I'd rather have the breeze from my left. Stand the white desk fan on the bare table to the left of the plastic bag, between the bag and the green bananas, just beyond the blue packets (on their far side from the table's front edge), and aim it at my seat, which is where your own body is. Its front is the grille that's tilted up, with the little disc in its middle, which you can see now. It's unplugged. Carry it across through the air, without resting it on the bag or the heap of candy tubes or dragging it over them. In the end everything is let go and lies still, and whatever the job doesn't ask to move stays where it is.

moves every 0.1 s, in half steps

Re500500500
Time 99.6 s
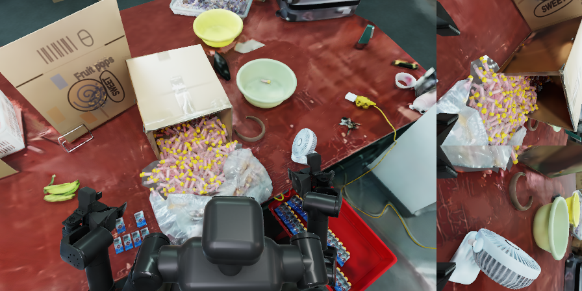C559 R596785393480560577597499525104e594777279 L403753343530559575593499463105e415764248

R501500504501502502500e503500501
R506502509e504498505
R511502513500506504500e507496508
R513500516500508504500e511496511
R516500519500510506500e513494512
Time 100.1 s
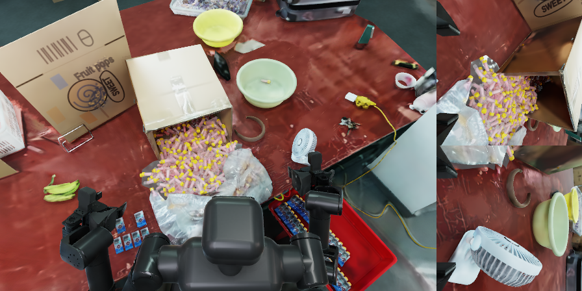C559 R597785395481560578597502522104e595777280 L403753343530559575593499463105e415764248

R519500521500510506500e515494511
R521500522500512506500e516492513
R521496522499512509500e517492515
R521494520500514511500e517490517
R525492520499516509500e520490518
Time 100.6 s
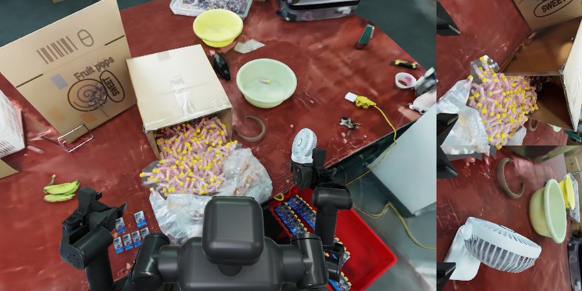C559 R600785401485559580599511511104e600775284 L403753343530559575593499463105e415764248

R524492518497514510500e520488518
R526488516498514511500e521488520
R525482514498514511500e520488518
R526480511496514512500e521486520
R525478509496514512500e521486520
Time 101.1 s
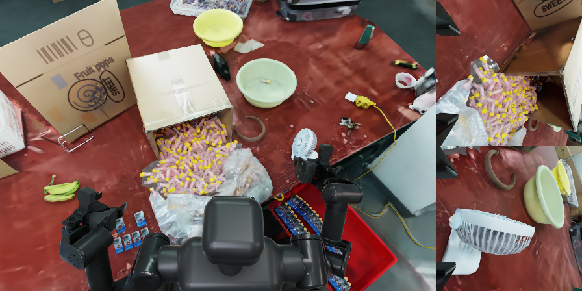C559 R605782404488560579598521499104e604772288 L403753343530559575593499463105e415764248

R526476507495514510500e520486518
R523474504495512510500e519486516
R522470502497512510500e517486515
R523470499497512510500e516488513
R521472498497510510500e515488511
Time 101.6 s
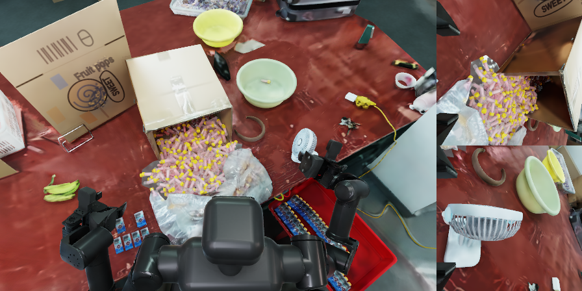C559 R609776404491562578595530488104e608769291 L403753343530559575593499463105e415764248

R520472496497508510500e515488511
R518474497498506507500e513490510
R516476498498504505500e510490509
R514480497498504505500e509492507
R512484497e506494504
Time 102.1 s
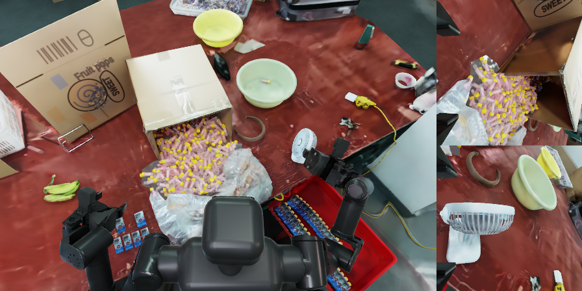C559 R612771403490563577592535483104e611766294 L403753343530559575593499463105e415764248

R508490499e503498501
R504496500e500500500
hold
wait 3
R500514517
R498528533
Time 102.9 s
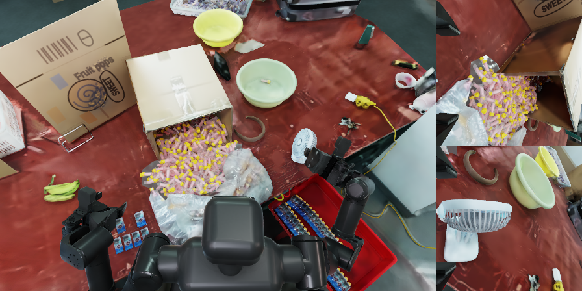C559 R613772405491563578592535483104e612766294 L403753343530559575593499463105e415764248

R493524526
R492520523e526484490
R495518526e529482491
R495530519
R491528516
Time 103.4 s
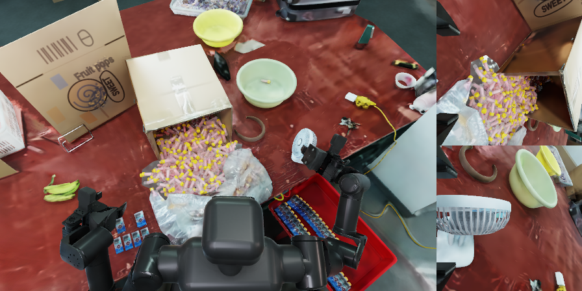C559 R612777411491563577592535483104e614763295 L403753343530559575593499463105e415764248

R494514513
R495508510
R495508510
R496508512
R496510512
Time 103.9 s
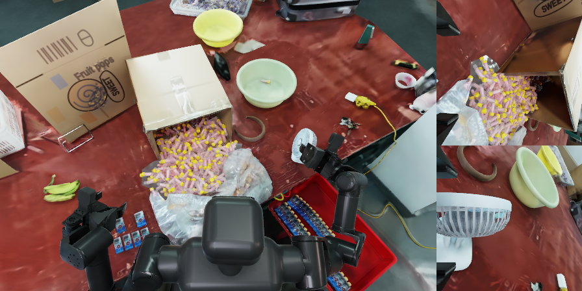C559 R612779414490563577592535483104e614763296 L403753343530559575593499463105e415764248

R497510510
R497508508
R498504505500500500460
R497502503500500500460
R498500501500500500460
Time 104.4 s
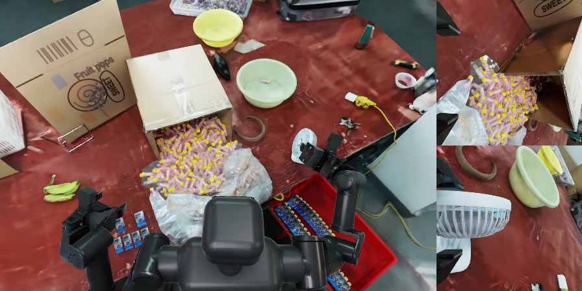C559 R612780415491563577592535483073e614763297 L403753343530559575593499463105e415764248

R498500501500500500460
R498500501500500500460
R500502500500500500460
R500502500500500500460
R500502500500500500460
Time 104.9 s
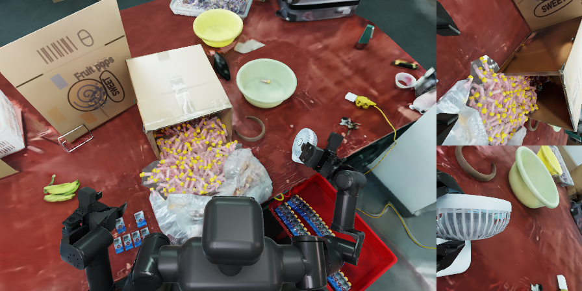C559 R611780415490562577592535483059e614763297 L403753343530559575593499463105e415764248

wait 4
R499478498500494500490
R500456496502490499490
R498418494506482498490
R496388495507478497490
R482374492511470496490e563428514
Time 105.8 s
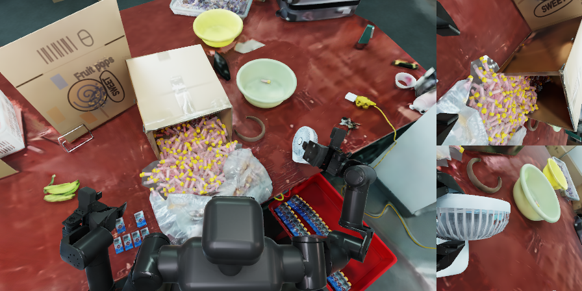C559 R609767412479563575594534497059e620756300 L403753343530559575593499463105e415764248

R467378487513466495490e568418503
R451402478510462494490
R437418475509462494490
R433434477509466494490
R434442479509468494490e533444496
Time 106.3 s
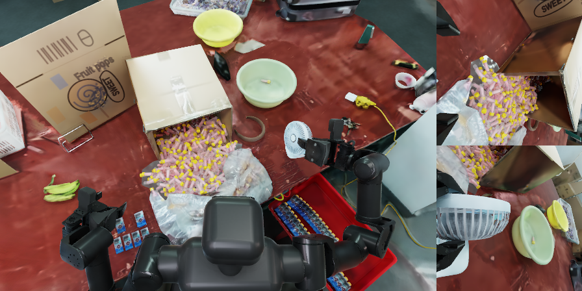C559 R595749406458559569591531528059e630743301 L403753343530559575593499463105e415764248

R444456483507474497490e536442488
R445466481507476495490
R436472478507474495490
R436468480507474497490
R437468482507474497490e513464506
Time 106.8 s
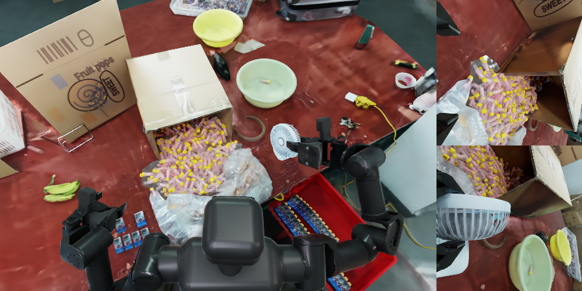C559 R580743401446558560583527549059e634735301 L403753343530559575593499463105e415764248

R434472479507474497490e513462506
R433476477507474495490
R431478478507474497490
R427476479508474499490
R422478477508474499490e495486526
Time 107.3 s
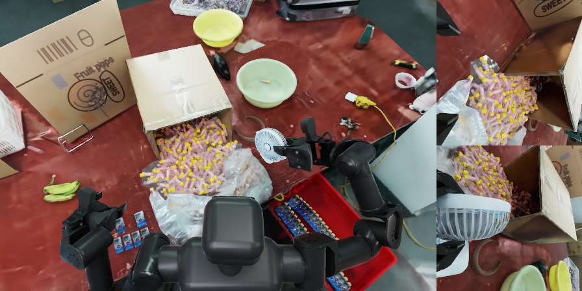C559 R564740395435558549571522567059e634731305 L403753343530559575593499463105e415764248

R422482477507474497490e493484526
R427484477507472497490
R425484478507472497490
R449484486504484500490
R448484484504484500490
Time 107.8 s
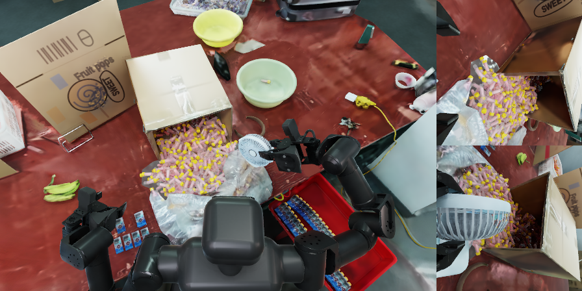C559 R548740390428559537557519580059e631730312 L403753343530559575593499463105e415764248

R439486481506478498490e488488529
R421486473508472499490e482486537
R449484486508484499490
R449486486506484500490
R437486482506478498490
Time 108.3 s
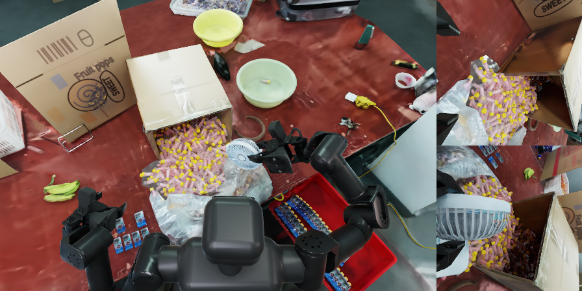C559 R535739385424559527543515589059e627729318 L403753343530559575593499463105e415764248

R421486473506472498490
R448484482504482500490e485484527
R448486484504482500490e486482525
R441488482506478498490
R424486476508474499490
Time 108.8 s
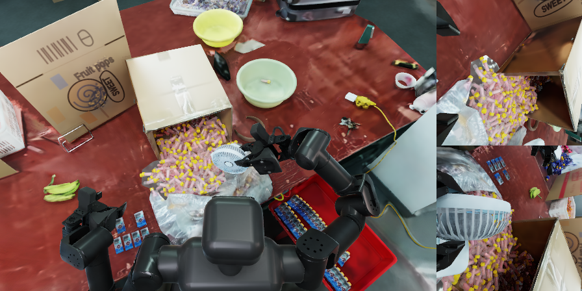C559 R520739380422561514526512596059e621728327 L403753343530559575593499463105e415764248

R448486484506484500490
R448486484504484500490
R438486479506478500490
R423486472506472500490
R450488483504482500490
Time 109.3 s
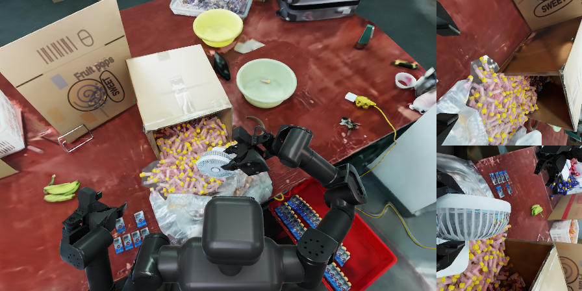C559 R506739375421561502509509599059e612726335 L403753343530559575593499463105e415764248

R451488485504484499490
R440488483506480498490e461476532
R423486472506472500490
R451488485506482500490
R451490485504484499490
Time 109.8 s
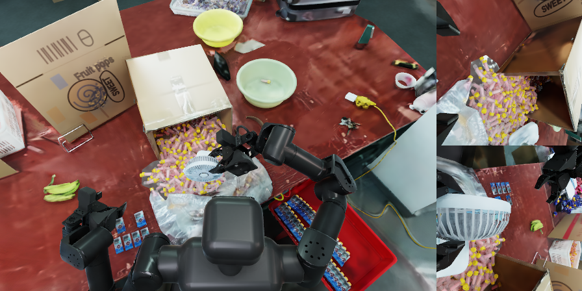C559 R493739371423563491494507600059e603723342 L403753343530559575593499463105e415764248

R439488481506480498490
R423486472506474500490
R450488483504482500490
R453490484504482499490
R447490484504480499490
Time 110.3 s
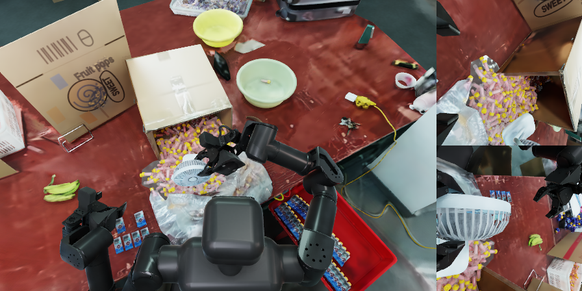C559 R480738366427565479477505597059e592719347 L403753343530559575593499463105e415764248

R438486479504480500490
R453488484504486500490
R463490489504488500490
R470490488504488500490
R473490491503490501490
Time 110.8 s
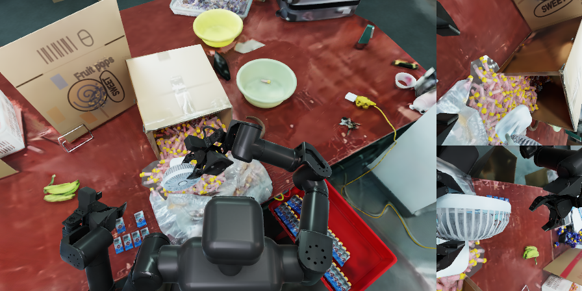C559 R470738363430566473466503594059e583716350 L403753343530559575593499463105e415764248

R477490492503492501490
R481490495502494499490
R483490494502494499490
R483488494503494501490
R484490493503494501490
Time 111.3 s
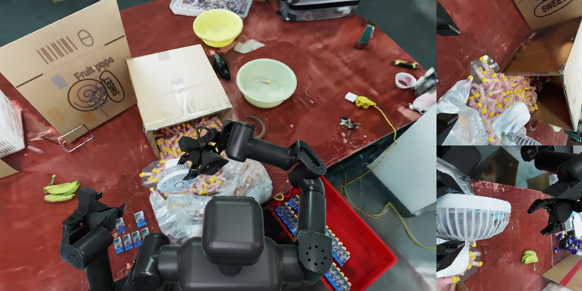C559 R467738362433567470461503592059e579715351 L403753343530559575593499463105e415764248

R485490495503494501490
R490490495e497480503
R495490498e503482501
R498490501
R499490503
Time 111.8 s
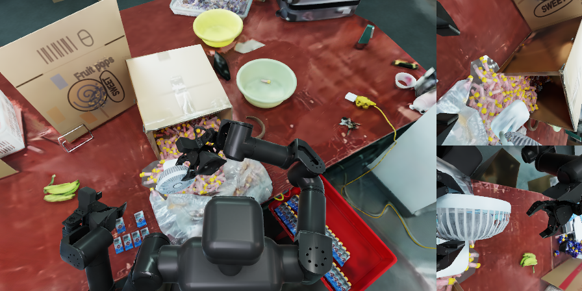C559 R465738361433568469459502591059e578713351 L403753343530559575593499463105e415764248

R498490501
R498490501
R498492501
R498494501
R500494500
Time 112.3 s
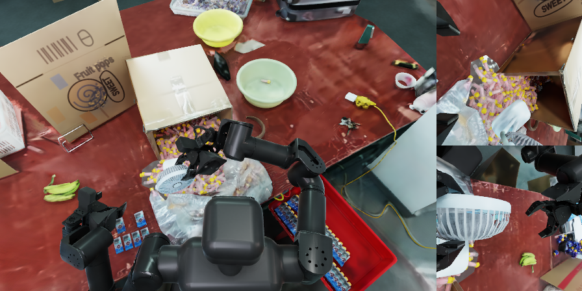C559 R465737361433568469459502591059e578712351 L403753343530559575593499463105e415764249

R500496500
hold
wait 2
L510494509502504499500e492498507
L534480532504518499500e472494528
L567460555506536498500e447484557
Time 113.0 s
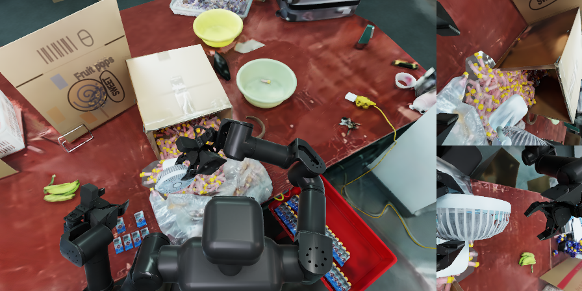C559 R465737361433567469459501591059e578712351 L408750347537558573589499455105e411762253

L595444568507550497500e431470581
L611434564504558500500e421452595
L617432547500562504500e419432600
L611436525495560509500e423414594
L597446505492552512500e433404582
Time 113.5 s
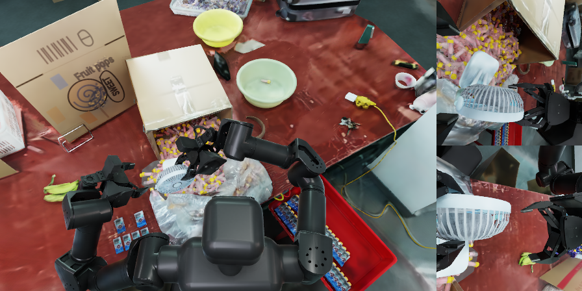C559 R465737361433567469459501591059e578712351 L436735358567560544555500417105e392748274

L574456492488542513500e446400564
L554466483486532514500e459406548
L532476483487522511500e474424532
L517486489492512507500e485454517
L506494498e496482506
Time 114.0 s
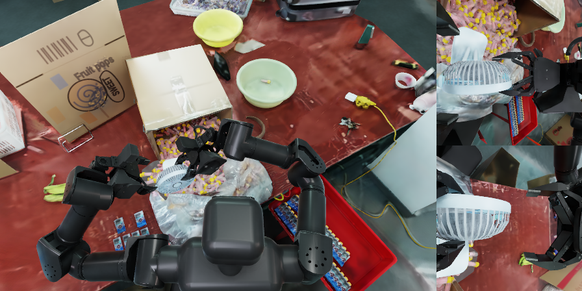C559 R465737361433567469459501591059e578712351 L447728354569569523536496407105e384729284

hold
hold
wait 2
L505508502
L512514504
L516516502
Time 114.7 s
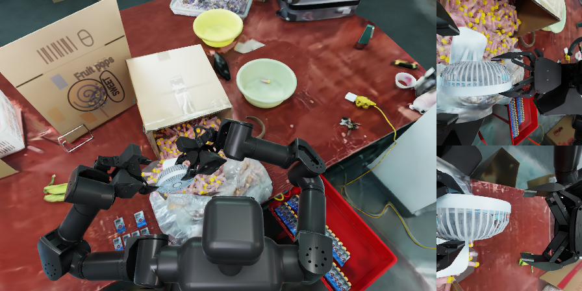C559 R465737361433567469459501591059e578712351 L448730355568569523536496407105e384729285

L515514500
L511512500
L511510502e496490491
L511510502e494486490
L507510502
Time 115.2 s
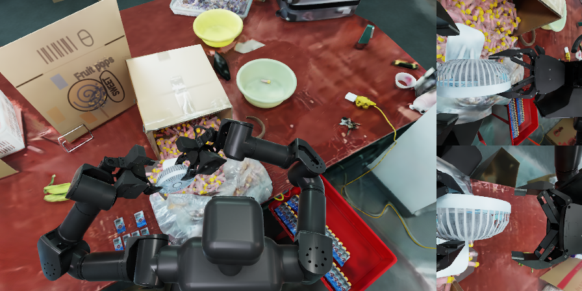C559 R465737361433567469459501591059e578712351 L451732355568569523536496407105e383729284

L507510502
L510510503
L511508502
L509506501e495488493
L506506500e494486490
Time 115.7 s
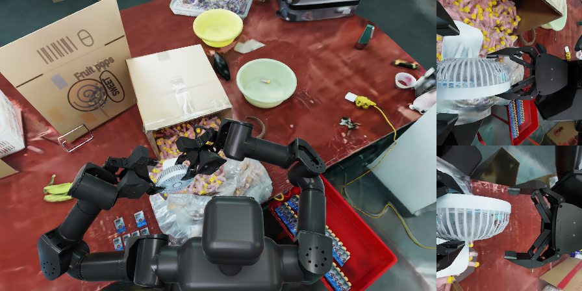C559 R465737361433567469459501591059e578712351 L453734356568569523536496407105e383728284

L503504501
L504504500
L504504500
L504504500
L504504500e495488493
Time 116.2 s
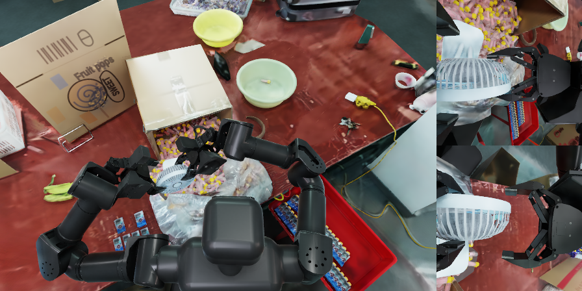C559 R465737361433567469459501591059e578712351 L454735356568569523536496407105e383727284

L507504502e494486491
L503504501
L503504501
L504504500
L504504500
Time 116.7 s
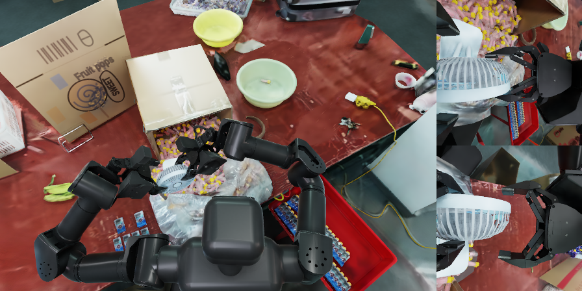C559 R465737361433567469459501591059e578712351 L455736357568569523536496407105e382725283

L504504500
L504504500
L504502500e497486493
L506502500e495484493
L501502502500500500460
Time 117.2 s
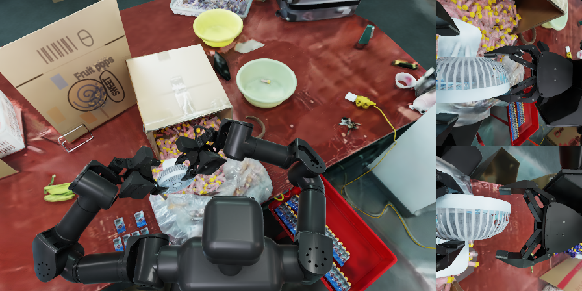C559 R465737361433567469459501591059e578712351 L455737357568569523536496407102e382724282

L500502500500500500460
L500500500500500500460
L502500499500500500460
L502502499500500500460
L498502501501500502460
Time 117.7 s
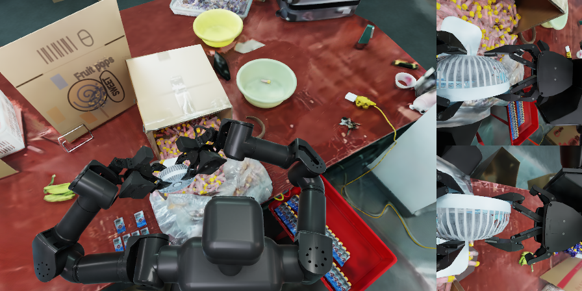C559 R465737361433567469459501591059e578712351 L456737357569569523536496407059e382723282

L498500501501500502460
L500500500500500500460
hold
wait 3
R499500498498500501540
R499500498500500500540
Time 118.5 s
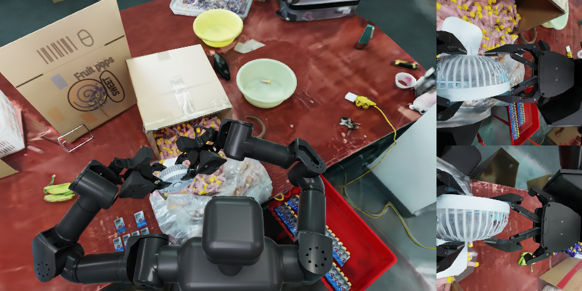C559 R465736361433567469459501591071e578712351 L455737357568569523536496407059e382723282

R500502500500500500540
R501506504502502499524
R501506504500502500510
R501506504
R501504504
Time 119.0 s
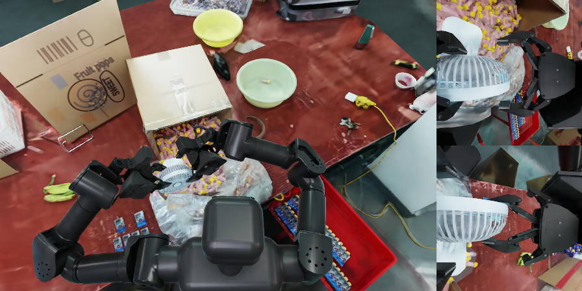C559 R465736361432567469459501591104e578712351 L455737357568570523536496407059e382723282

hold
hold
R516486507
R531472514
R546452523
R551442525
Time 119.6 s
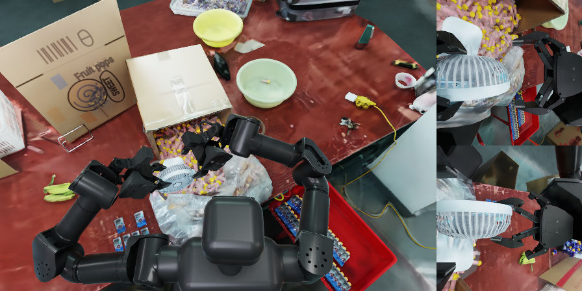C559 R472731364433567468459502591104e582710351 L455737357568569523536496407059e382723282

R548442524
R543446522
R525466514
R507484508
R497496499
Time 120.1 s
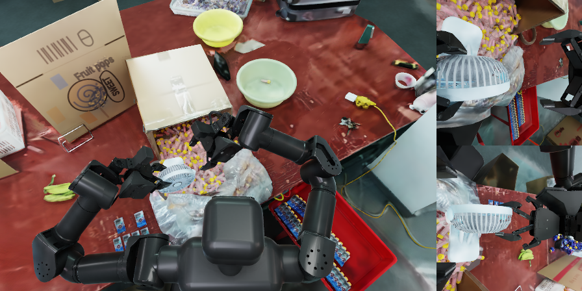C559 R479723367432567469460501591104e587705350 L456737357568569523536496407059e382723282

R499496498
R499496498
R499496498
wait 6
L496502501499498498490e499502498
L487502510496496495490e500504494
L472508517492492490490e499506487
L456514526490486487490e501508480
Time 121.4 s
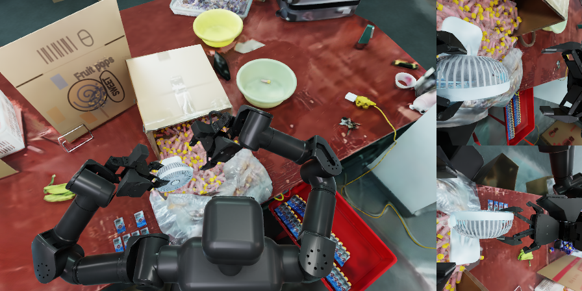C559 R478723367432567469459501591104e587705350 L452737359571566524539491408059e382724280

L441522530487482484490e502508471
L423530532485478482490e500504468
L405540531485474482490e500502461
L387550523483472485490e500500457
L372560514482470488490e502494456
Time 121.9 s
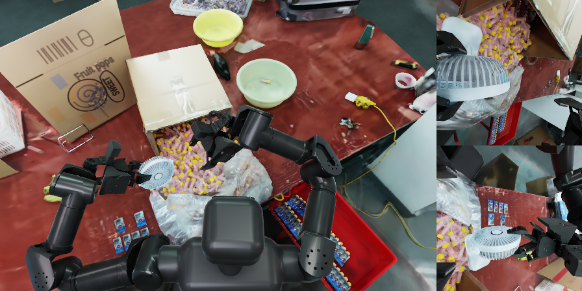C559 R478723367432567469459501591104e587705350 L430746366574559531554475420059e382725271

L363566500481470490490e502488456
L357568485482470492490e502482456
L356566473481470497490e503478458
L362560460483472500490e502476461
L372550453484474504490e501474465
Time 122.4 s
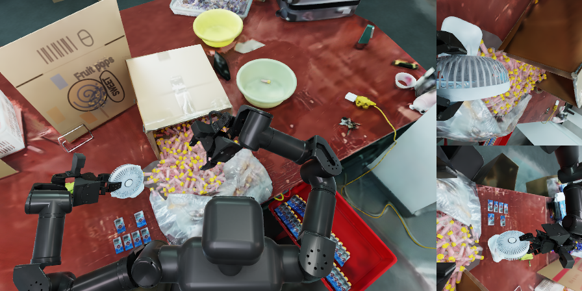C559 R478723367432567469459501591104e587705350 L395761361568561541570463440059e383721261

L388542449487478505490e502474471
L409532454489484504490e500476478
L433522462491488504490e501480487
L461512477494494502490e500488494
L485504489e499494498
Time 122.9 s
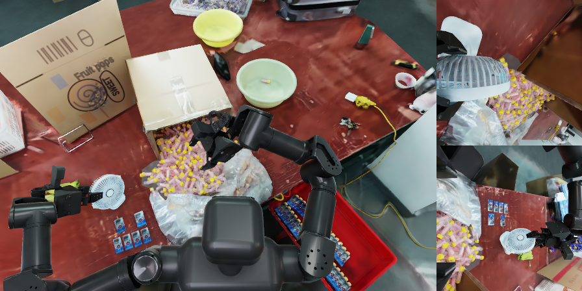C559 R478723367432567469459501591104e587705350 L377767352561566544578461451059e383716257

L499502496
hold
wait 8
L500510500
L500520500
L497526499
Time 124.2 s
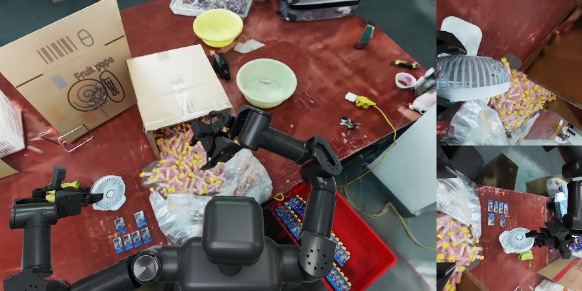C559 R478723367432567469459501591104e587705350 L377768352561566543577461450059e383716257

L497522499
L498518501
L499516503
L499514503
L498514501
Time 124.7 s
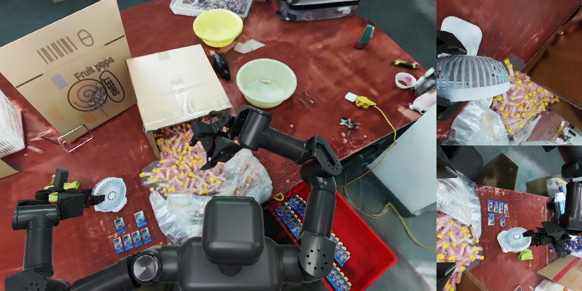C559 R478723367432567469459501591104e587705350 L377773352561567543577461450059e383717257

L498512501502498499490
L498512501
L496510501
L496510500
L496508501
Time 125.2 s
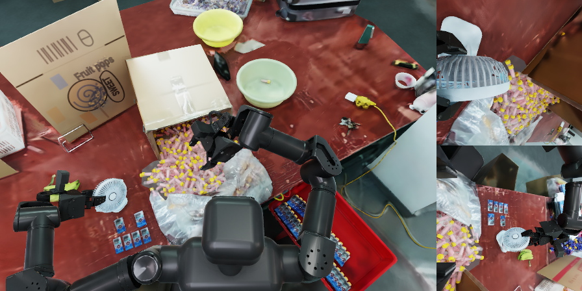C559 R478723367432567469459501591104e587705350 L377776352561566543578461451059e383717257

L499506503
L499506503
L499506503
L498506501
L498506501
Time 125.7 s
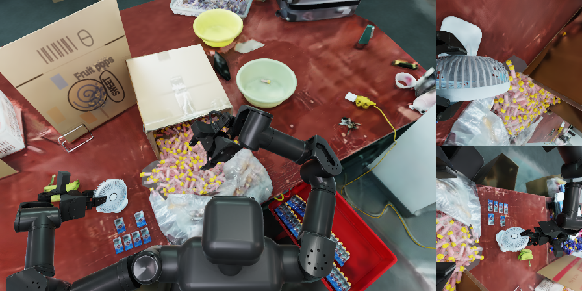C559 R478723367432567469459501591104e587705350 L377777352561566543577461451059e383718258

L496506501
L496506501
L499504503
L499504503
L499504503
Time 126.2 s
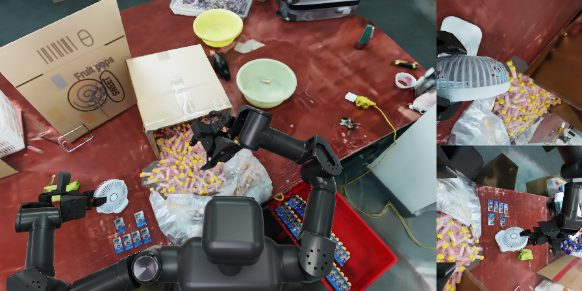C559 R478723367432567469459501591104e587705350 L377778352561566543578460451059e383718258

L499506503
L499506503
L498504501
hold
hold
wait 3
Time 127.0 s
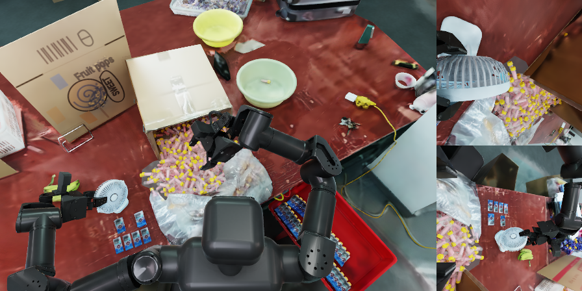C559 R478723367432567469459501591104e587705350 L377779352561566544578461451059e383718258

L498502501503500501540
L498502501503500501540
L499502498500500500540
L499504498498500501523
L499504498498500501509
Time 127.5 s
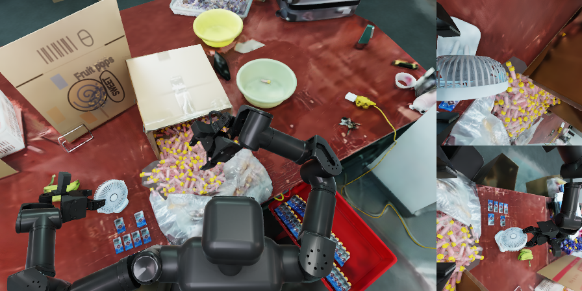C559 R478723367432567469459501591104e587705350 L377779352561566545578462450104e383718258

hold
hold
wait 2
L493492494
L485484489
L480478486
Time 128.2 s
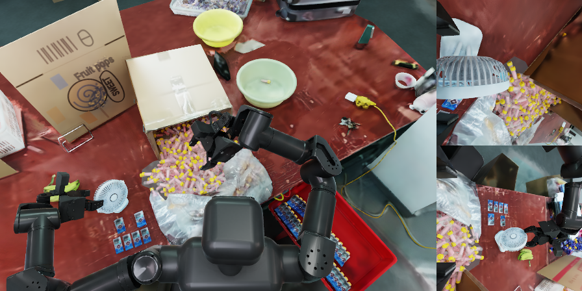C559 R478723367432567469459501591104e587705350 L375777351561566544578462450105e383718257

L485486489
L485484489
L482482488
L480478486
L482480486
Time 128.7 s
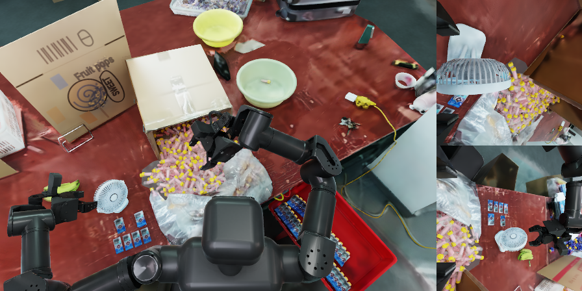C559 R478723367432567469459501591104e587705350 L371773348561566544578462450105e383717256

L483482489
L482482488
L482480486
L480480486
L482482488
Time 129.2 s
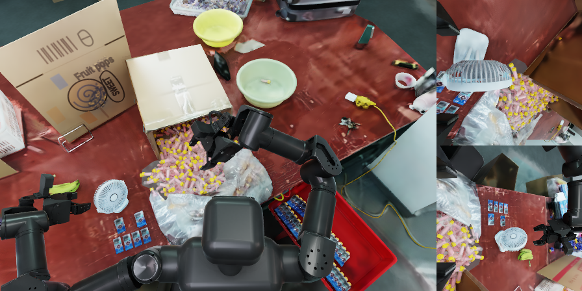C559 R478723367432567469459501591104e587705350 L367769345561566544578462450105e383716255

L490488491
L497494497
hold
hold
hold
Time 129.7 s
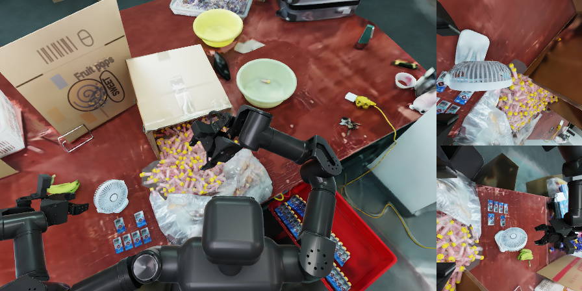C559 R478723367432567469459501591104e587705350 L366768345561566544578462450105e383716255

hold
hold
hold
hold
hold
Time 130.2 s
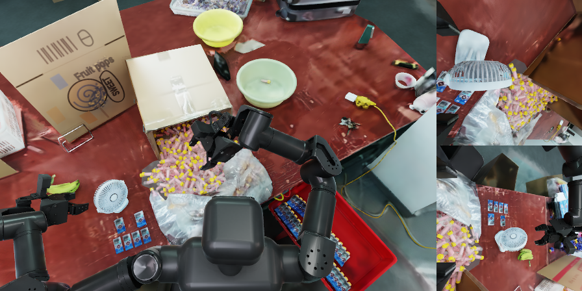C559 R478723367432567469459501591104e587705350 L366768344561566544578462450105e383716255

hold
hold
hold
hold
hold
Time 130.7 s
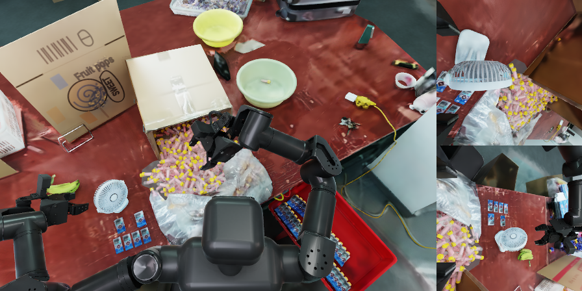C559 R478723367432567469459501591104e587705350 L366768344561566544578462450105e383716255

done
